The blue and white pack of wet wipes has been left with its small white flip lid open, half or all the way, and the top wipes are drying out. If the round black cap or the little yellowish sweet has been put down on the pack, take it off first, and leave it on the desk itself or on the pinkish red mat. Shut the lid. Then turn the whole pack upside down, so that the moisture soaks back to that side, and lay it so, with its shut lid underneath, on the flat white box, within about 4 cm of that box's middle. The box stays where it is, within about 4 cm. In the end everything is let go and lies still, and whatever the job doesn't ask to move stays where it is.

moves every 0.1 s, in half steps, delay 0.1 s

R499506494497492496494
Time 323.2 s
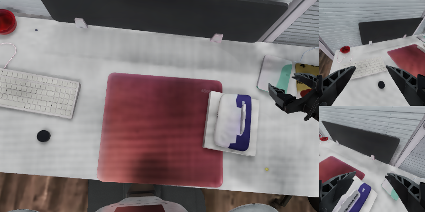C576 R600654309467559574592500540079e608645191 L400653282532557576592500462079e412648168

R496512488497484492494
R496524476492470485482
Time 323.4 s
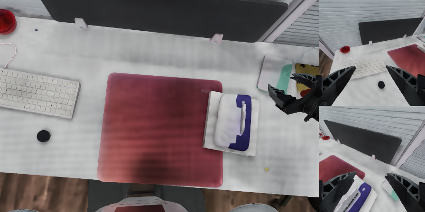C576 R599655308464560571589498546074e609643190 L400653282532557576592500462079e412648168

R495534466489460480485
R496538464488456478477
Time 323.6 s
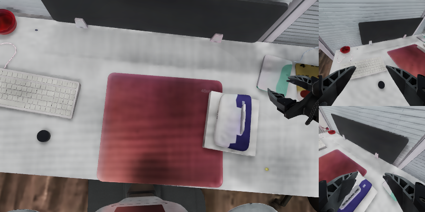C576 R598658305459565564581494559061e611639190 L400653282532557576592500462079e412648168

R494538462486456478484
R496538464486456478477
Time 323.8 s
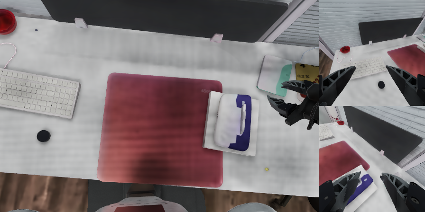C576 R598662301454571554569491571046e614634191 L400653282532557576592500462079e412648168

R494538464488456478485
R492538465488456478478e523446519
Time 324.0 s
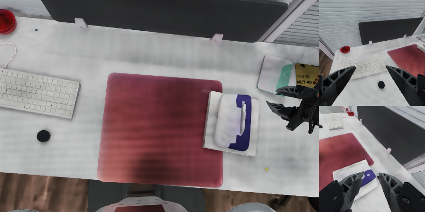C576 R597665297453577543556488582032e616629193 L400653282532557576592500462079e412648168

R490536465486456478484e522446523
R492536463487458480482
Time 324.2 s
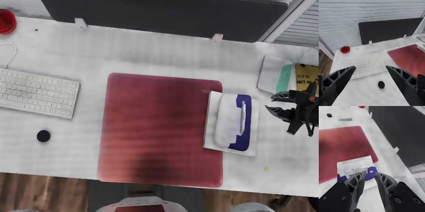C576 R596669294453582532541488591018e618625195 L400653282532557576592500462079e412648168

R493534467489460481489
R494524477492472487488
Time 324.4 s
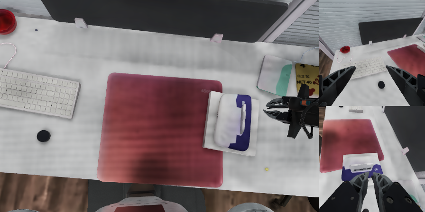C576 R595672290454586523526488596006e619622197 L400653282532557576592500462079e412648168

R496516486495482491494
R497508492497492496500e505482505
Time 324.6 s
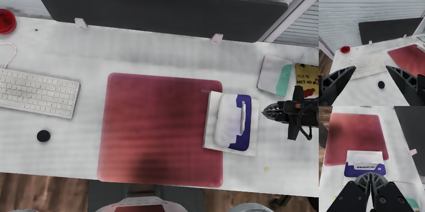C576 R595673289456588519520489597000e620621199 L400653282532557576592500462079e412648168

R497504496e503484504
hold
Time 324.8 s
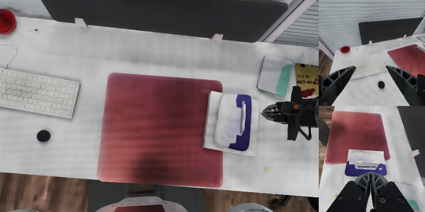C576 R595674288456588518519490598000e620619199 L400653282532557576592500462079e412648168

hold
hold
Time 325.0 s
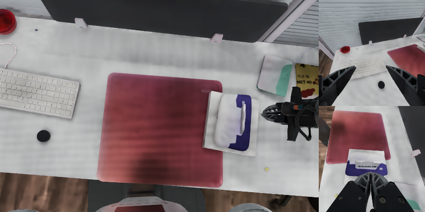C576 R595674288456588517519490598000e620619199 L400653282532557576592500462079e412648168

hold
R500514498 L510502511500504500500
R501530496 L520502521500508500500
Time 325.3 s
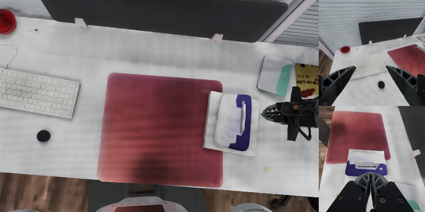C576 R595674289456588518518489598000e620619199 L401653282532557576592500461079e412648169

R500556490 L544506550500516500493
R502572488 L564508571498522500493
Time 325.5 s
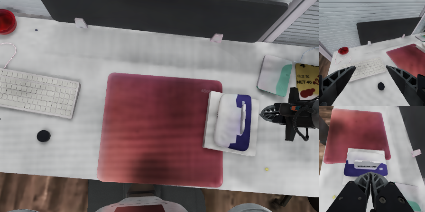C576 R595679289456588518518489598000e620619198 L404654287535557574590500457077e408648172

R480554489 L584510584498530500488
R461530494 L593512589498532500491
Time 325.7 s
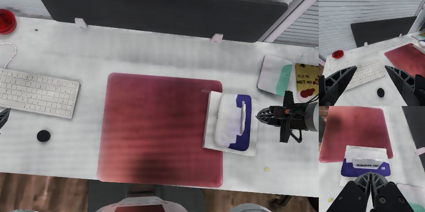C576 R594685288456588518519489598000e620619198 L412655295542558570585500448070e402647179

R443516501 L602516585498534500487e427464588
R438516502 L607518578498536500491e429450592
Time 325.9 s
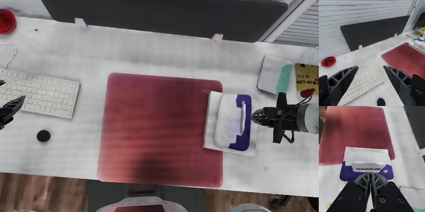C576 R589687288456588518520489598000e620619199 L422656304550558564579500438062e394644188

R439524501 L611526564498532500488
R447534498 L614526557498528500492
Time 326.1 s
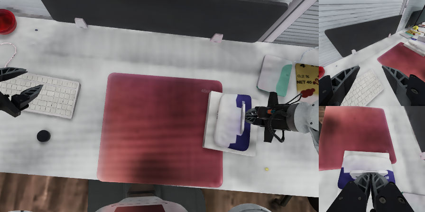C576 R583689289456588519519489597000e621618200 L433658311557558558571500430055e388640197

R465534493 L622528544498526500488
R480528489 L621528536500524500491
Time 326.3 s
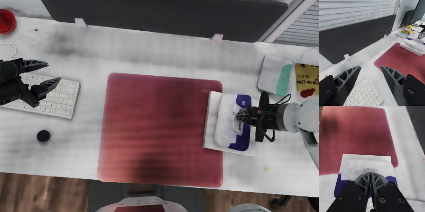C576 R579692289456588518519489598000e621618202 L446660317562558553565500424048e384635207

R493516493 L611528521500522500488
R497508494 L568520510498514502492e496484555
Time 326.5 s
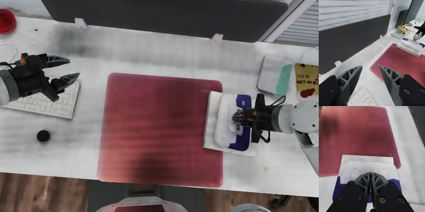C576 R578694288456588518519490598000e621618202 L457663319566558548558500419040e382631215

Re498512500 L578518510500514500495e517540556
Re498512498 L583516511502514500495
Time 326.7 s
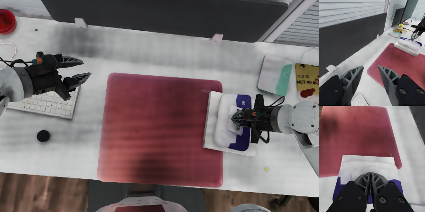C576 R578694288456588517518490598000e621618202 L463665320567559545555501417036e384633221

L590512504501516496495
L556506505500510498500
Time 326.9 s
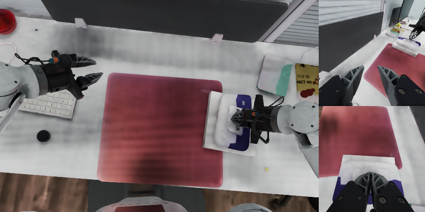C576 R578694288456588517518490598000e621619202 L473667321570558542551501414033e386639225

L537506502500506498500
L515502504
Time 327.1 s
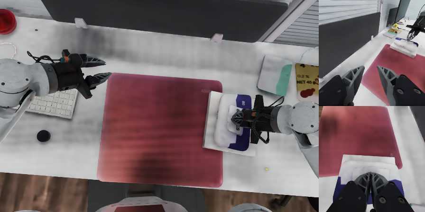C576 R578694288456588517518490598000e621619202 L476667321572557540548500413032e388641228

L504502501
hold
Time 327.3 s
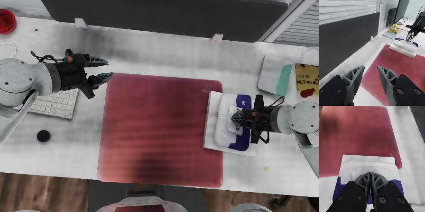C576 R578694288456588518519490598000e621619202 L477667321572557539548500412032e388642229

hold
R500504500
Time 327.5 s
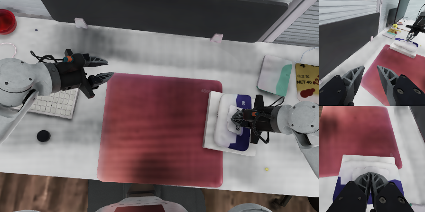C576 R578694288456588517519490598000e621619202 L477667321572557540548500412032e388642229

R500508500
R500508500
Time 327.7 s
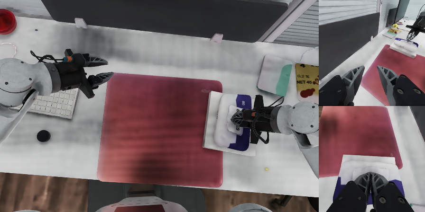C576 R578695288456588517519490598000e621619202 L477667321572557540548500412032e388642229

R500508500
R500510500
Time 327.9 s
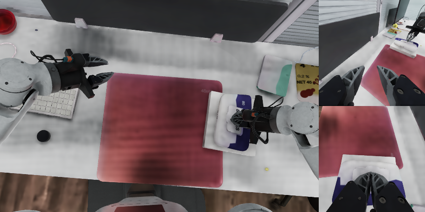C576 R578695288456588518519490598000e621619202 L477667321572557540548500412032e388642229

R500510500
R500510500
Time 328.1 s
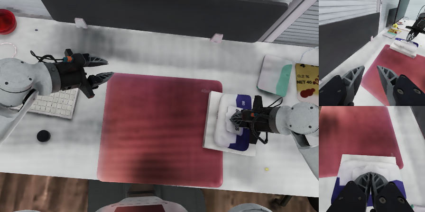C576 R578696288456588518519490598000e621619202 L477667321572557540548500412032e388642229

R500512500
R500512500
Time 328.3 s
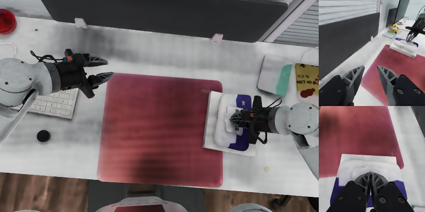C576 R578697288456588518519490598000e621619203 L477667321572557540548500412032e388642229

R502510500
R500500500
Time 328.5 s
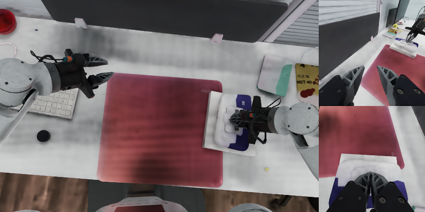C576 R578698288456588518518490598000e621619203 L477667321572557540548500412032e388642229

R500500500
hold
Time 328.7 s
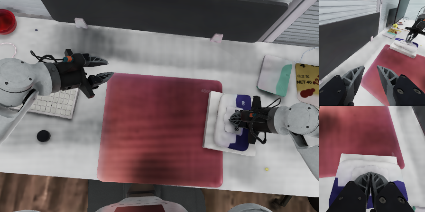C576 R578698288456588517519490598000e621619203 L477667321572557540548500412032e388642229

hold
R500496500502492502500 L513502494505506503500
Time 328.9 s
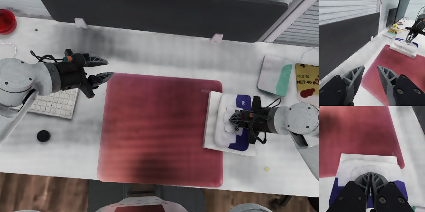C576 R578698288456588517519490598000e621618203 L477667321572557540548500412032e389642229

R500490500506486501500 L526504488509510509500
R505482503510474500500 L556508471518522513494
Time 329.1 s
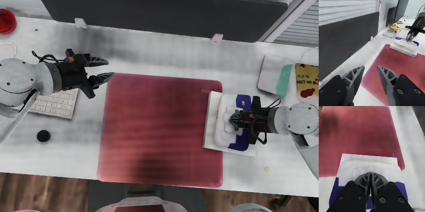C576 R578697288455588517514488598000e621618203 L479668320571558539545504411032e389642230

R503476506514464500500 L577512462525530518494
R508478513516460500500 L590516454528536522493
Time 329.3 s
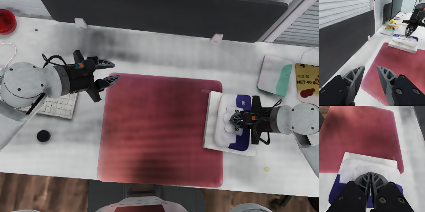C576 R578695288452587514501484599000e621618204 L486670317571559538536516408027e390643232

R511480517516458501500 L594514453528538522495
R518488522514458502500 L594514451528538522494
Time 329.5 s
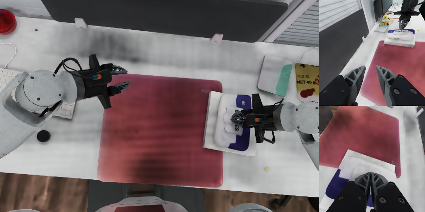C576 R578693289449585512485478596000e622617206 L495671313570562535522528407024e392645236

R518494525514458500500 L594514453530536522500
R518500527514458500500 L594514451530536522494
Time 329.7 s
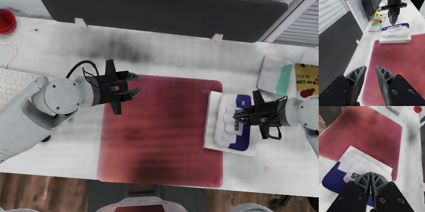C576 R580692291447584508470473592000e622615210 L504673309569564533507540409020e396646242

R521504529514458500500 L593514449528538524495
R523506529514460500500 L592514451528538524494
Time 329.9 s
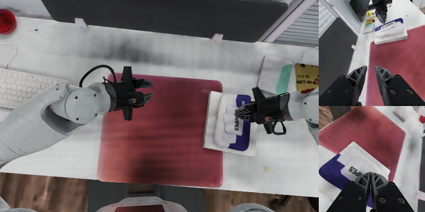C576 R582692294446584504457467584000e623613216 L513675304568567531491549414017e400647248

R521506529514458500500 L590514454530536522500e561512565
R522506527514458500500 L590518452530536522495e569508564
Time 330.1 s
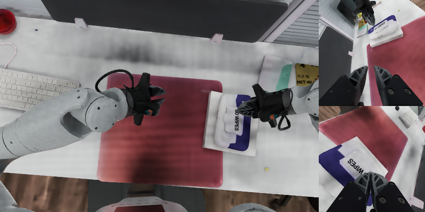C576 R584692297445583501444462574000e623610222 L522676301566569531476558422014e406648255

R522506527514458500500 L591518449528536524500
R518508525515466492500 L588518454528536524500
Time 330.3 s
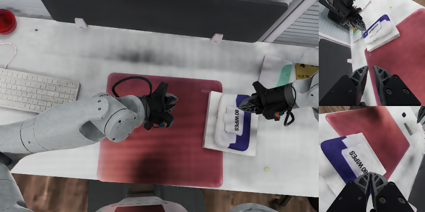C576 R586692300445583497434458562000e622608227 L532678296564571530462563432011e414648262

R508506515507484493500 L550510472516522514500
R497500505 L515506490505506505500
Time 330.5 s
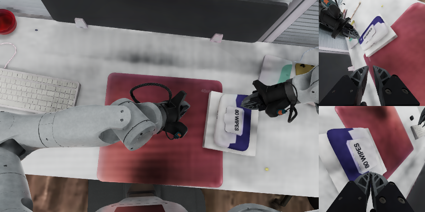C576 R587693301448585496428459556000e622607230 L538679292563572529452565441011e419646267

hold
hold
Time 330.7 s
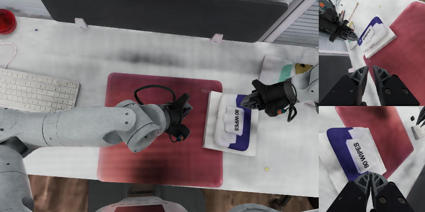C576 R587694301448585496428459556000e622607230 L538679292562572529452565441011e420646268

hold
hold
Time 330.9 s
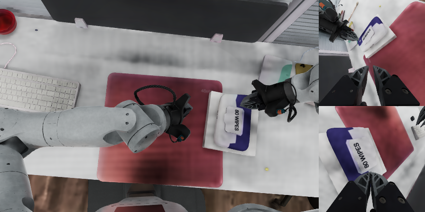C576 R587693301448585496428458556000e622607231 L538679292562573529452565441011e420646268

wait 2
R505498505505494493500 L511502494502504502490
R508498511510490488500 L522506486507508505490
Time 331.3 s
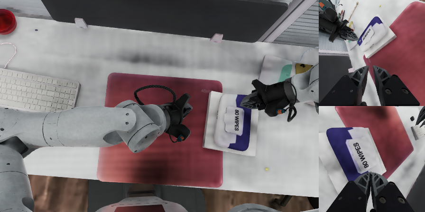C576 R588694302450586496426460554000e622607231 L539679292562573529451565442003e421646268

R507496521520484483500 L552512468514518512500
R514498526527480476500 L573520452521524515500
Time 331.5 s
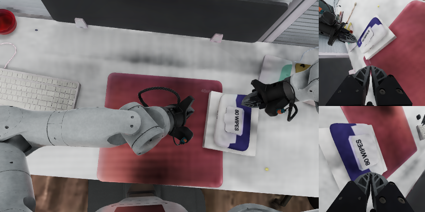C576 R589694304456590499421462547000e622607230 L543680289561574530446566447000e426645271

R510496525520474487500 L592524439525530518500
R505496519512470500500 L599530432526534524500
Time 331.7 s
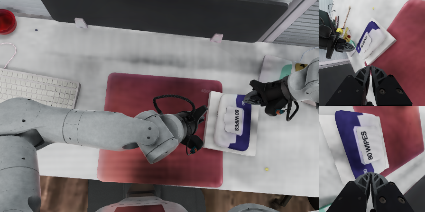C576 R590694306461592503415463537000e621605231 L552682283559575530437566459000e437643276

R517498520507460505500 L600530428526532522500e637490519
R535496519505450505500e439392615 L598534430525528518500e634498499
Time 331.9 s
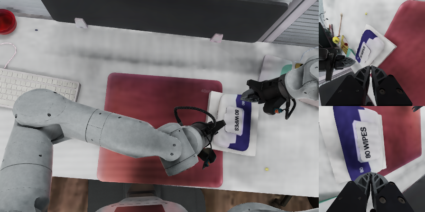C576 R587695309458591502413459528000e619600236 L563685277557576531428564474000e450641278

R545496517503440506500e440436611 L591540423514518512500
R543498516501430508500e435466615 L583540424509512509500
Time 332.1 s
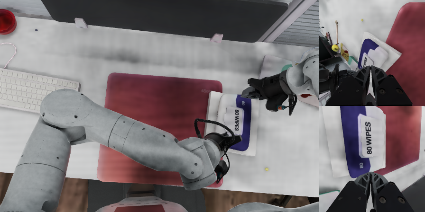C576 R590694311457590501411457516000e616594243 L573688269556577531424562483000e463641277

R536502511499428508500e429486618 L565536437505508507500
R529504506497426509500e424504619 L552530447505506505500e563528462
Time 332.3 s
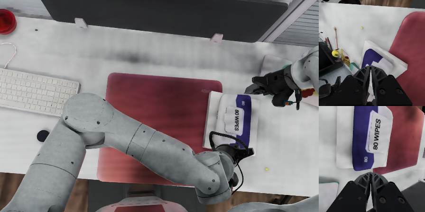C576 R593694314455589497410455501000e612592250 L580692262555578531422561487000e472642275

R522504499493438507500e433512600 L534520468e537532466
R517506493492454503500e447516573 L520516473
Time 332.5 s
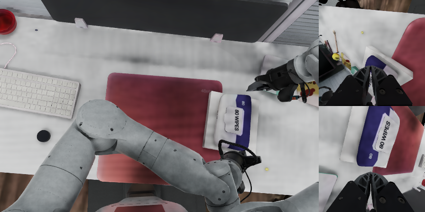C576 R594693315454588488414452482000e606592258 L584694258554577532421560489000e476644272

R513510494496480499500 L509508491
R509508495 L503502495
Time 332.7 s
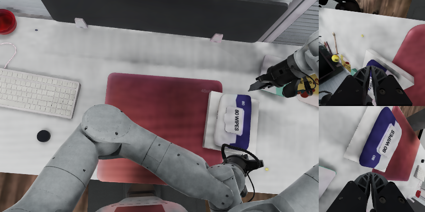C576 R595694315455588482416452476000e603593263 L585695257554578532421560489000e478646270

R504502497
hold
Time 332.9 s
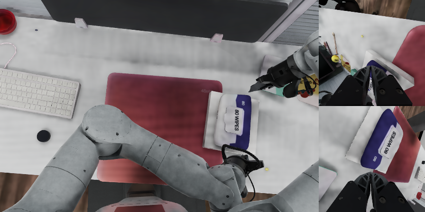C576 R595694315456588482416452476000e603593263 L585695257554578532421560489000e478646270

hold
R502518498 L502516502
R501534496 L503534504
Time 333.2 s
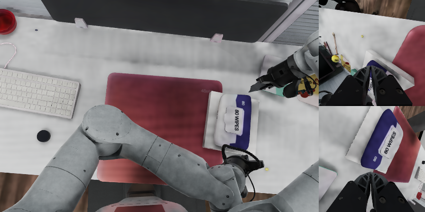C576 R596695314456588482415452476000e603594264 L585695257555577532421560489000e478646270

R498546490 L500548510
R496550488 L500552516e484538478
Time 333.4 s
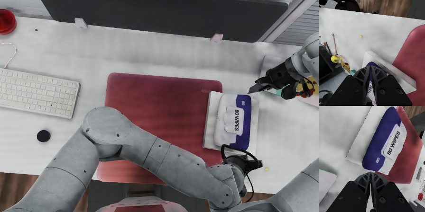C576 R596700314456588482415453476000e603597264 L586700258555577532421560489000e477649268

R495532481e497508505 L501534522e487532482
R496514472e503490493 L502516524
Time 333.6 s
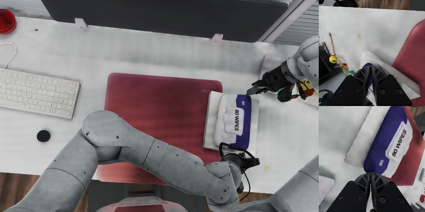C576 R595704312455588482416452476000e603597265 L585704260554578532420560489000e476651267

R498502472 L504502528
R495498479 L502502526
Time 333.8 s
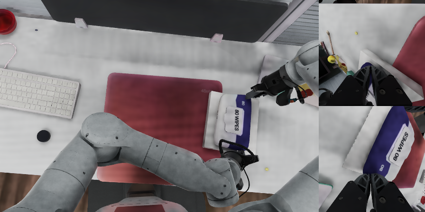C576 R595704309456588482415453475000e603596264 L586704262555578531421560489000e476652267

R496498485 L501502518
R494500489 L499502518
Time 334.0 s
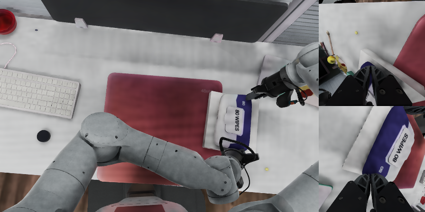C576 R595704309456588483415453475000e604595263 L587704262555578530421560490000e475652267

R496502488 L499500516
R496504488 L499500516
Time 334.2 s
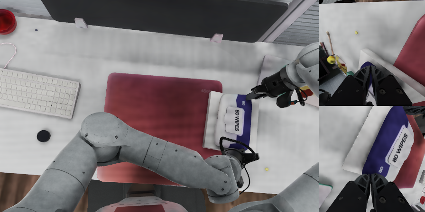C576 R595704309456588483415453475000e604595262 L587704262555578530420560490000e475652267

R496504488 L499500516
R496504488 L499500516
R496504490 L499500516
R496504490 L499500516
R500504486497504505500 L495500517
R501504484497508509500 L493500517500496498500
R507504479498516514500 L484500517499494494500
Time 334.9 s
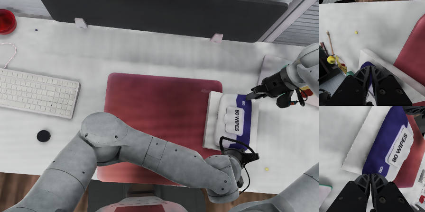C576 R595703309454587485416451477000e605595261 L586704262555578530421560489000e475653267

R512504474499524518500 L478500518497494492500
R519506467502532524500 L471500519495492491500
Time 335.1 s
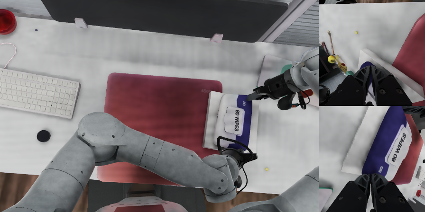C576 R596703308448584489417446482000e608597258 L585704262557577529423562488000e472654267

R522508462502538528500 L465500520495490491500
R522508458500542526500 L461500524494488489500
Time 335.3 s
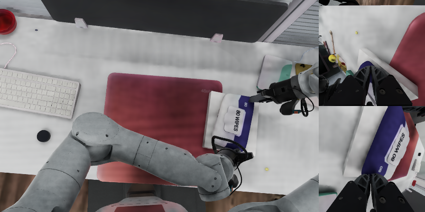C576 R598703306439579499421439491000e612599253 L582704262559576528425564485000e467655267

R520508458499540522500 L462500526494488489500e442526491
R513506455499540520500 L462500528494488489500
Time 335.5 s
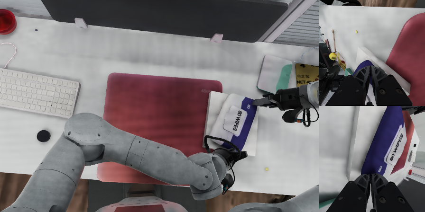C576 R601703304434574510425433502000e616601246 L578704262561574527428566481000e462658266

R509506456499540520500 L464500530494488489500
R501504457499540520500e528520409 L465500534494488489500
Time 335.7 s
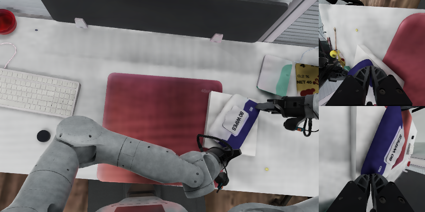C576 R604704301432571521430429512000e619603237 L575704263563573527431569477000e457660265

R497502458499540520500e520510418 L465500536494488489500
R492500459497538521500 L467500537494490489500
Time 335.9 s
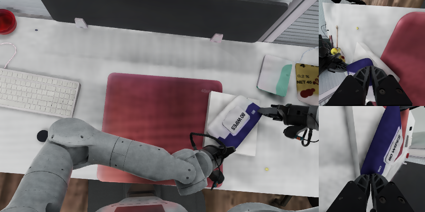C576 R606704297433567531437426522000e621603230 L572704265565571526434570473000e451661264

R490500461497538519500 L470500539494490489500
R491504453492536515500 L470498541494488487500
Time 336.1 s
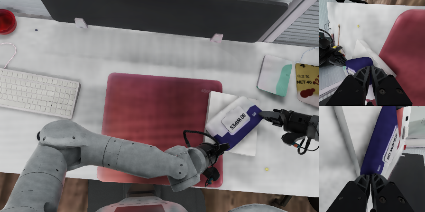C576 R606703295434562542445422530000e621600228 L569705267568569525438572470000e446663262

R488506447490536516500 L472498541494488487500
R482504450491536518500 L476496540494490489500
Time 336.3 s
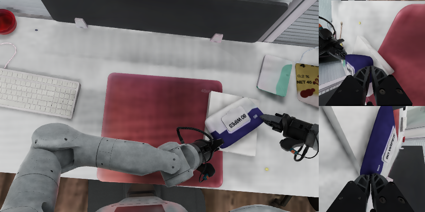C576 R607704292438560551453420538000e621596229 L566705270570567526442574466000e442663261

R480504450491538518500 L480496540492490489500
R476504453489538520500 L482494541494490487500
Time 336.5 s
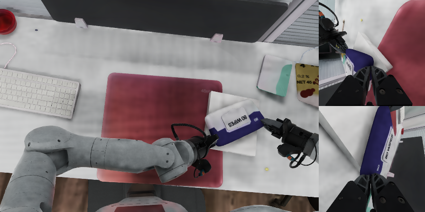C576 R608704288444559558463419546000e620593230 L564705272571566525445574462000e438664259

R473504454489538520500 L484494541494490487500
R469502456491538522500 L486494543494492487500
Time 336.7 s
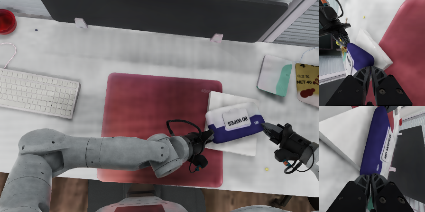C576 R608704285450558565475419553000e619591230 L562705276573564526449575458000e435665257

R465500457490538524500 L490492540494492487500
R464500465491532522500 L493492535496492488500
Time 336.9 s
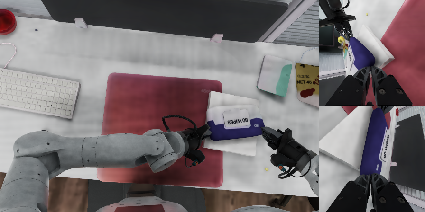C576 R607704281456556570488419558000e619590230 L560706280574561526453576455000e432665256

R465500473495526519500 L498492527496494488500
R469498483497518517500 L502492516496498490500
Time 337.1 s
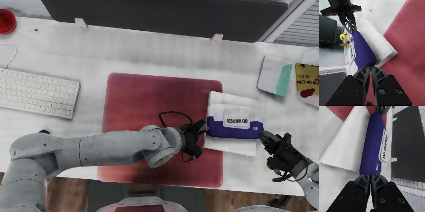C576 R606705278461556573498420560000e619590230 L559705283576560527457577453000e431665255

R472498488498510512500 L503492508497500494500
R477498494499504508500 L506492501
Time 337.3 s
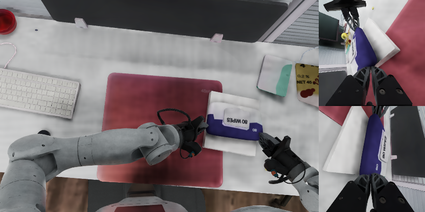C576 R605705277463555574502420561000e619590230 L559705284576559527458577451000e430665254

R479498497499500506500 L508492497e503506491
R482498499 L507492495e503506491
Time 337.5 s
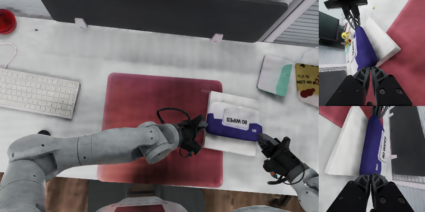C576 R604705277463555575503421561000e619590230 L559705285576559527458577451000e430666254

R482498501 L507492493
R484498500 L509492493
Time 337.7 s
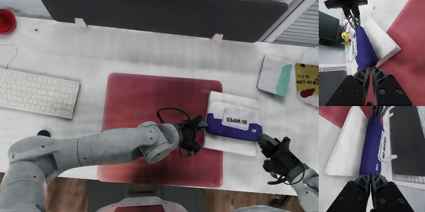C576 R604705277463555575503421561000e619590230 L559706285576559527458577451000e430666253

R484498500 L509492493
R484498500 L509492493
R484498500 L509492493
R482488503 L510482496
R481478507 L512472498
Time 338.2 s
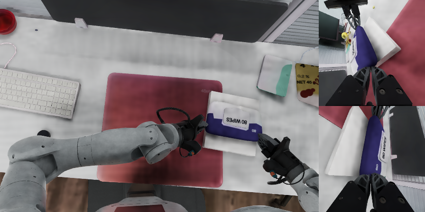C576 R604704277463556574503421561000e619589231 L558705285576559527458576451000e430666254

R480460513 L517452503
R480446517 L519436505
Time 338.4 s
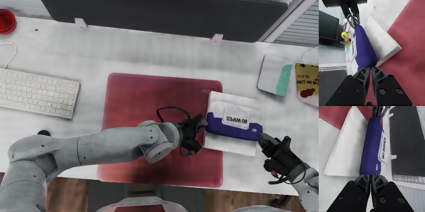C576 R604701278463556574503421561000e617586232 L558703286575560527457576450000e431665255

R482438517 L521424505501504494500
R484438513501498506500 L520422499501504494500
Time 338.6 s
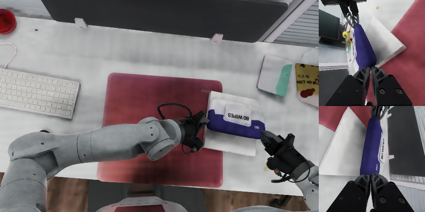C576 R604695279463556574503421561000e615581234 L559698288575560527458576450000e432664257

R483440507501498506500 L519422495501504494500
R482442503 L519424491501504494500
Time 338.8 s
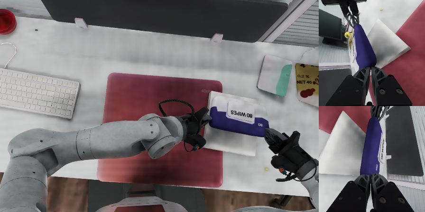C576 R604689280463556574503421561000e612576235 L559692288575560528458576450000e432663259

R482456501 L517440489503504493500
R482472499 L516454487503504493500e510502502
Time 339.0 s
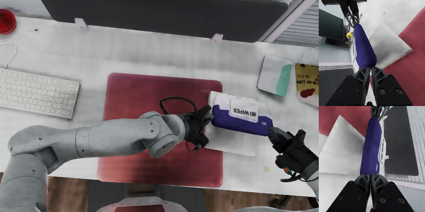C576 R605685280463556574503421561000e610572236 L560687289575560528458576450000e433662260

R480488499 L516470485501504496500e510506498
R480494501 L514478488499504494500
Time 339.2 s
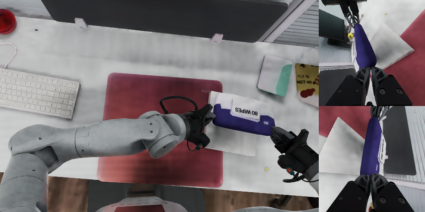C576 R605684280463556574503421561000e609571237 L560686288575560528458576450000e433662260

R480496501 L514482488501504494500
R480498499501498506500 L514482488501504494500
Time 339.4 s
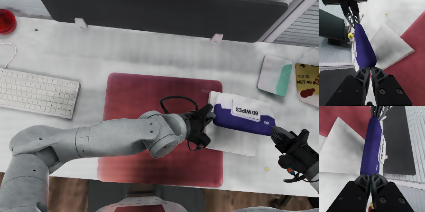C576 R605683280463556574503421561000e608571237 L560686288575560528458576450000e434662260

R478498499501498506500 L514482488501504496500
R478498499501498506500 L512482488501504496500
R478498501501498506500 L512484488501504496500
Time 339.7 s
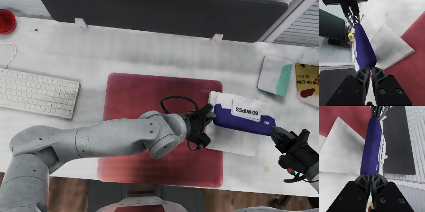C576 R605683280464556575503421561000e608571237 L560686288575560528458576450000e434662260

R478498501501498506500 L512484488501506496500
R478498501501498506500 L512484488501506496500
R480498499493498507500 L510484486493504497500
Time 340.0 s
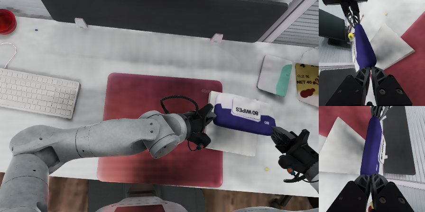C576 R605683280464556575503421561000e608570237 L560685288575560528458576450000e434662260

R482498499485498508500 L508484487485504496500
R484496502473498510500 L509484491473504498500
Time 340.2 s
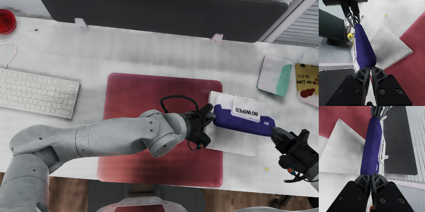C576 R605683279463559572505424565000e606569238 L560685288575561524458573446000e434662260

R486496500465498510500 L507484491466502501500
R484494502463498510500 L509482495462502502500
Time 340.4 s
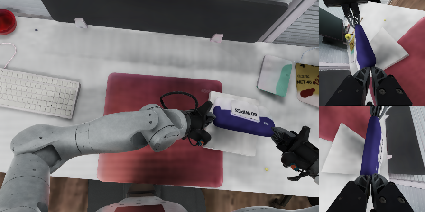C576 R605683279461567563507434574000e602566242 L559685287574565516456564437000e436662261

R484496500461498510500 L510484496462502502500
R484498500461496510500 L510484498462502502500
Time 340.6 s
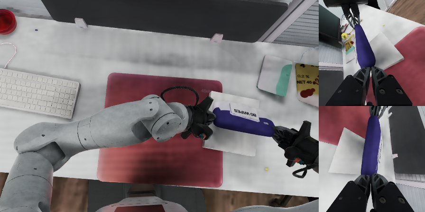C576 R605683279460574554510445583000e597563247 L559685286573569506455554429000e438661262

R482500501459496508500 L510486498462500502500
R482500501459496508500 L510486498462500504500
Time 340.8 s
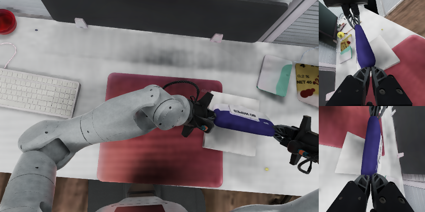C576 R605683279458580543511457590000e590563254 L559685286571570496454542422000e441661264

R481502497459496510500e483492507 L510486496462500504500
R483504495457498511500e522482458 L512486496460500502500
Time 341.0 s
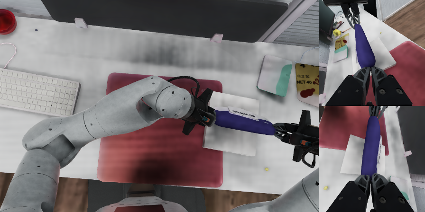C576 R605684278457585530510471595000e587563258 L559685285569571486453529416000e444660265

R478494503458500515500e538484445 L510488498460500502500
R476488512456500517500e521500480 L508488501460500502500
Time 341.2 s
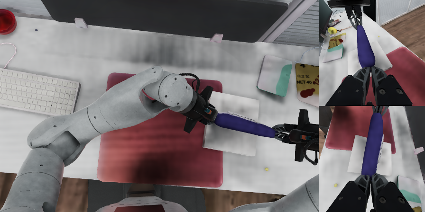C576 R605684277456588520511483598000e589562255 L560684285568569475453515413000e447659266

R476488512454498517500e504518515 L508488499460500504500
R476488512452498516500 L510490498460500504500
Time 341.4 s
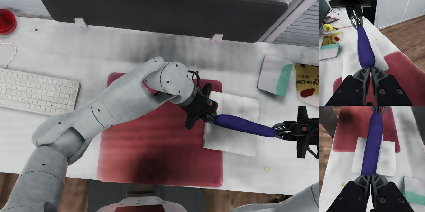C576 R605684277454588508513498599000e589563256 L560684285566566465453501412000e450658267

R477494510452498516500 L510492498460500504500
R479498507457494513500e538536500 L510492496462500502500e524472523
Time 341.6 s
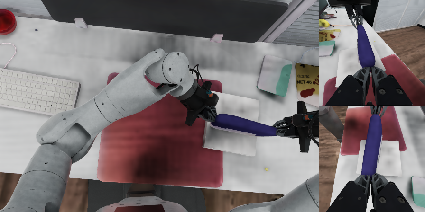C576 R605682277451587492514517598000e590566259 L560684285565562456453487413000e453656269

R481502507463496512500e557536479 L511490494464500502500e520470523
R476498518482500513500 L508492499476500502500
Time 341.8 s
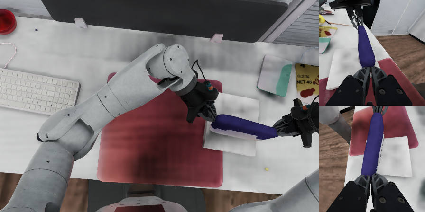C576 R605683275449583477512533594000e593570259 L560684285564557448454475415000e455654271

R478500518491500509500 L510492496484502500500
R480500511497500509500 L511490492492502499500
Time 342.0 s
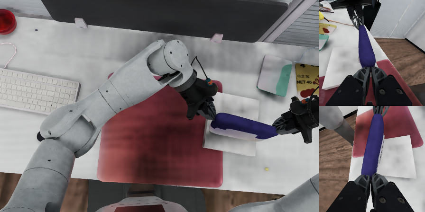C576 R604683276448581474511537592000e595572259 L559684285564554445455469416000e456653272

R481500511503500506500e511504492 L511488492e501490508
R481500511503500506500e509500491 L511488492e499492506
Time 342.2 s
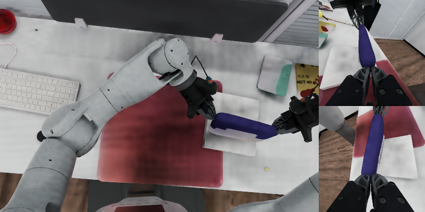C576 R605683276448581473511538592000e596573259 L560685285563554445455468417000e457652272

R480498511503500508500 L509488493
R481498509503500506500 L511488492
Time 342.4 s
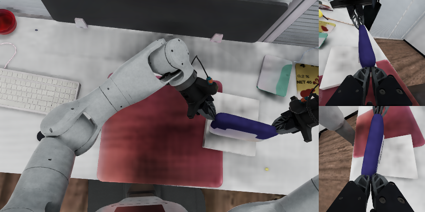C576 R605683276448581473511538592000e597573258 L560684285563555445455468417000e456651273

R481498509503502506500 L511488492
R481498509503502506500 L511488492
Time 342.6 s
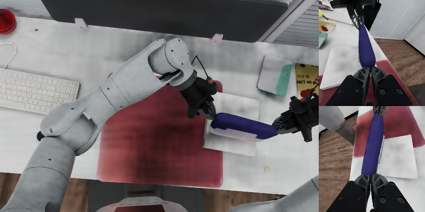C576 R605683276448581473511538592000e597573258 L560685285563555445455468417000e456651272

R481498509503500506500 L511488490
R479506505503500506500 L506496487
R478516501503500506500 L501504484
R476526500503500506500 L498514484
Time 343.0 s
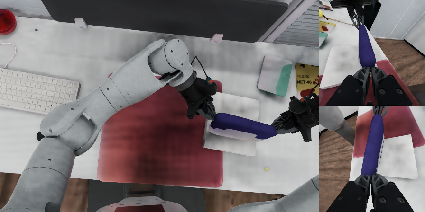C576 R604684276448581473511538592000e597574259 L559686285563555445455468416000e456652272

R476532502503500506500e519516493 L496520486e484500502
R483526519503500506500e523524492 L503514506e498484512
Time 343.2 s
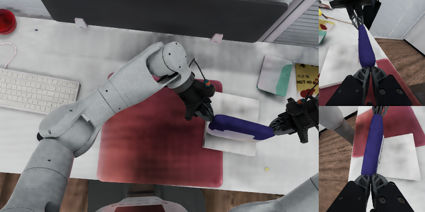C576 R604687275448581473511538592000e598575259 L558688284564554445455468417000e454652272

R484518539503502508500 L508508527
R488516551505502505500 L512510539
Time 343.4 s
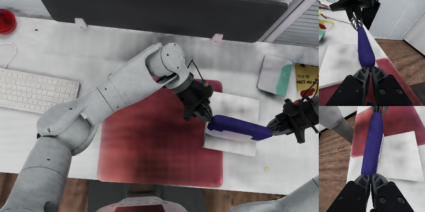C576 R604689278447581473511538592000e600578259 L558689286563553444454468417000e456650273

R490522550 L512514539
R487526547 L512520537
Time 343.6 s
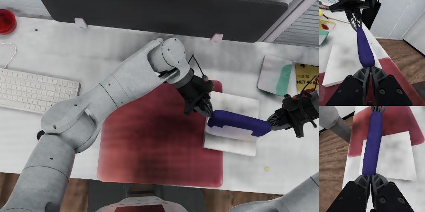C576 R605691282448581474511537592000e600581260 L559690290564553444453469417000e459648274

R487532545 L511526535
R485538537501500506500 L511532529e544470507
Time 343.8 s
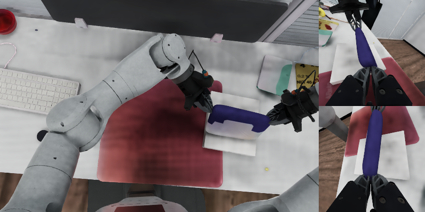C576 R606694287448582475511536593000e600585263 L560692295564553444453469417000e463645275

R484544529499500506500 L510536523e549470504
R480540517499500506500 L506536513
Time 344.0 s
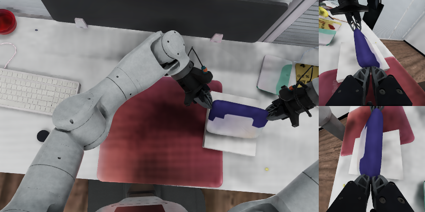C576 R606698290448581474511536593000e601590265 L560696298564553445454469417000e468643276

R484532515 L511522506
R486524512e508526501 L510512502
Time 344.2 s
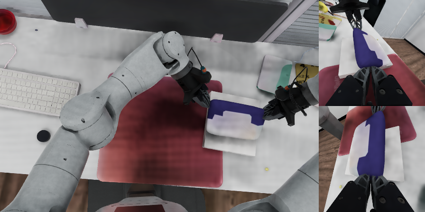C576 R605701291447581474511537592000e601594266 L560699299563554445454468417000e472641275

R485518510e508522497 L512508500
R485508508 L510500496
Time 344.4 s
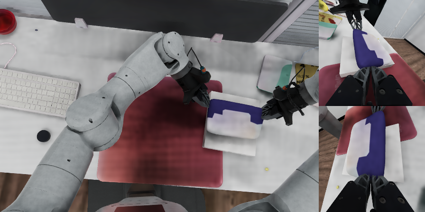C576 R605703291447581474511537592000e601596266 L560701300563554445454468417000e474640275

R487502508 L510496496
R487498508 L511494494
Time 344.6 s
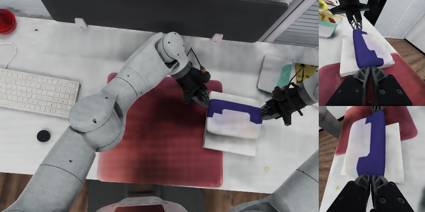C576 R605704291447581474511537592000e602597266 L560701300563554445454468417000e475640275

R487498508 L511492494
R487498506 L511492494
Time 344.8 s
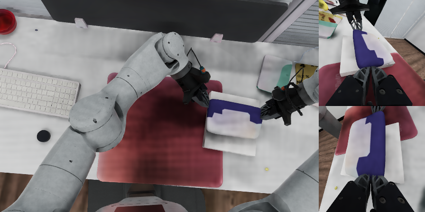C576 R605704291447581474511537592000e602597266 L560701300563554445454468417000e475640275

R487498506 L511492494
R487498506 L509492495
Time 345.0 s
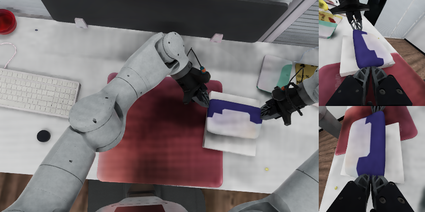C576 R605704291447581474511537592000e602597266 L560701300563554445454468417000e475640275

R489498506 L509492495
R489498506 L511494494
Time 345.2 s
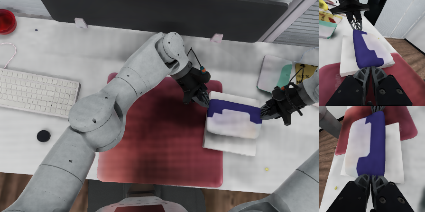C576 R605704291447581474511537592000e602597266 L560701300563554445454468417000e475640275

R487498506 L512494496
R487496508 L512492496
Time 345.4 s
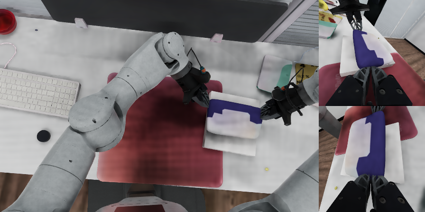C576 R605704291447581474511537592000e602597266 L560701300563554445454468417000e475640275

R487496508 L511492494
R487496508 L511492494
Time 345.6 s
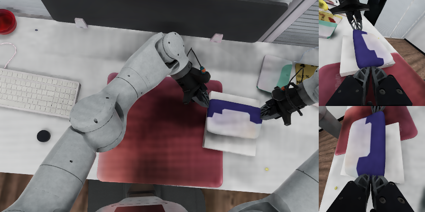C576 R605704291447581474511537592000e602597266 L560701300563554445454468417000e476640275

R487498508 L509492495
R497498507 L499492496
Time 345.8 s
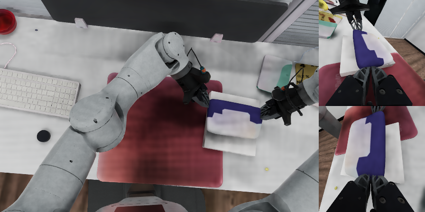C576 R605704291447581474511537592000e602597266 L560701300563554445454468417000e475640275

R509496503 L491492497
R528496498 L474492500
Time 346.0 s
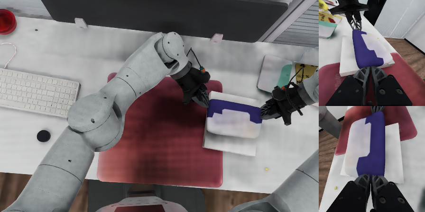C576 R606704292446580474510536593000e602598265 L559700299563554444454469417000e472641275

R543496491 L458492505
R549476478501508496514 L453474495510500496514
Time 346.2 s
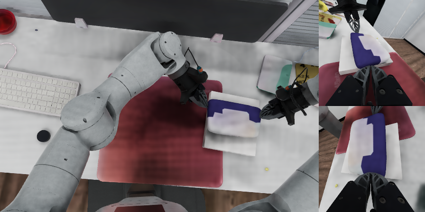C576 R610703291446580474510536593000e603598264 L555700300563554444454469417000e466643276

R547454466502514490514 L456452480521500495514
R541432461504518487527 L460432466527504494527e365500503
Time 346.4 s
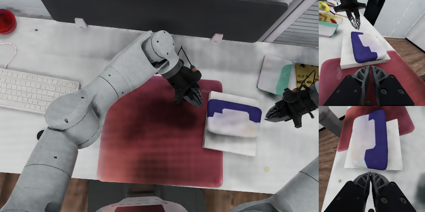C576 R615700287448582477515536592012e605594261 L550696299565557449455475414012e454645277

R532424459504518489518e519408430 L467424459529504493518e387486500
R530424459504518489524e513416427 L469426458530504495525
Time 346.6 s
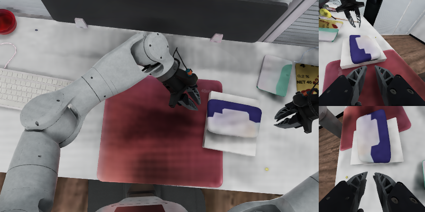C576 R619692282451585480523535591028e607586255 L547689296566560455454484413028e442644276

R525428466507518491516 L469430460529504493517
R518446475505512491514 L480446473521502495515
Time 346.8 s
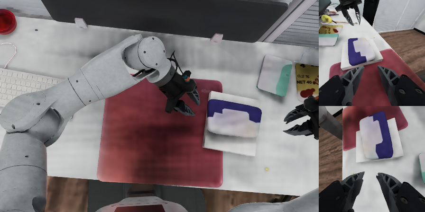C576 R622686279453587485530532590043e607578249 L543682292566564460453494412043e434643276

R512464484503508493507 L487464482514502496507
R505484491 L493482491506502499500
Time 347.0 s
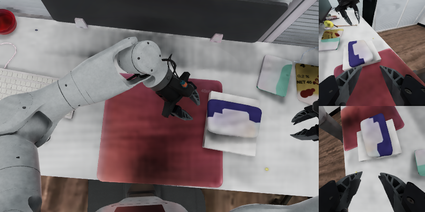C576 R623682277455588487533530589049e606574246 L542678290567565463452499412049e430642275

R502494498 L496494499
hold
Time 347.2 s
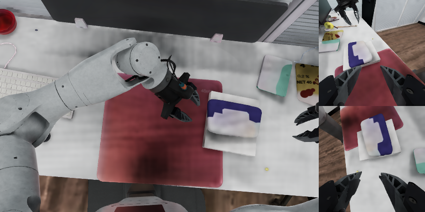C576 R624681276455589487534530589049e606573246 L542678290567565463452499412049e430642275

hold
hold
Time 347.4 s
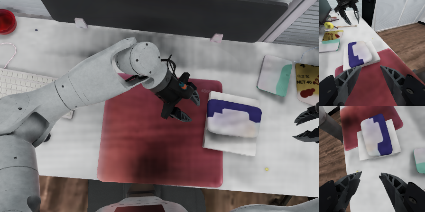C576 R624681276455589487534530589049e606573246 L542678290567565463452499412049e430642275

hold
hold
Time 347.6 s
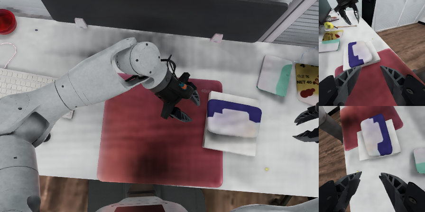C576 R624681277455589487534530589049e606573246 L542678290567565463452499412049e429642275

hold
hold
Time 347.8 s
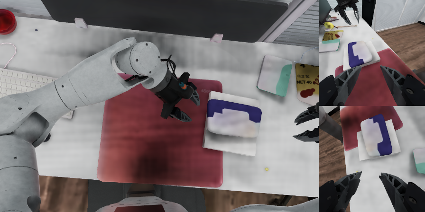C576 R624681277455589487534530589049e606573246 L542678290567565463452499412049e429642275

hold
hold
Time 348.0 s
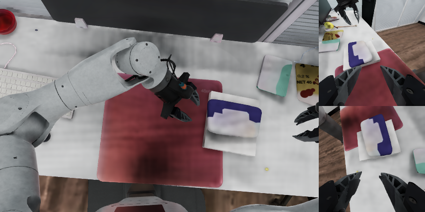C576 R623681277455588487534530589049e606573246 L542678290567565463452499412049e429642275

hold
hold
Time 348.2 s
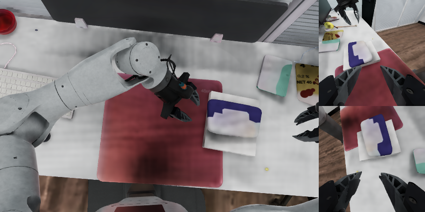C576 R623681277455588487534530589049e606573246 L542678290567565463452499412049e429642275

hold
hold
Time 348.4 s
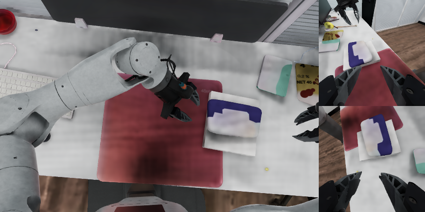C576 R623681277455588487534530589049e606573246 L542678290567565463452499412049e429642275

done
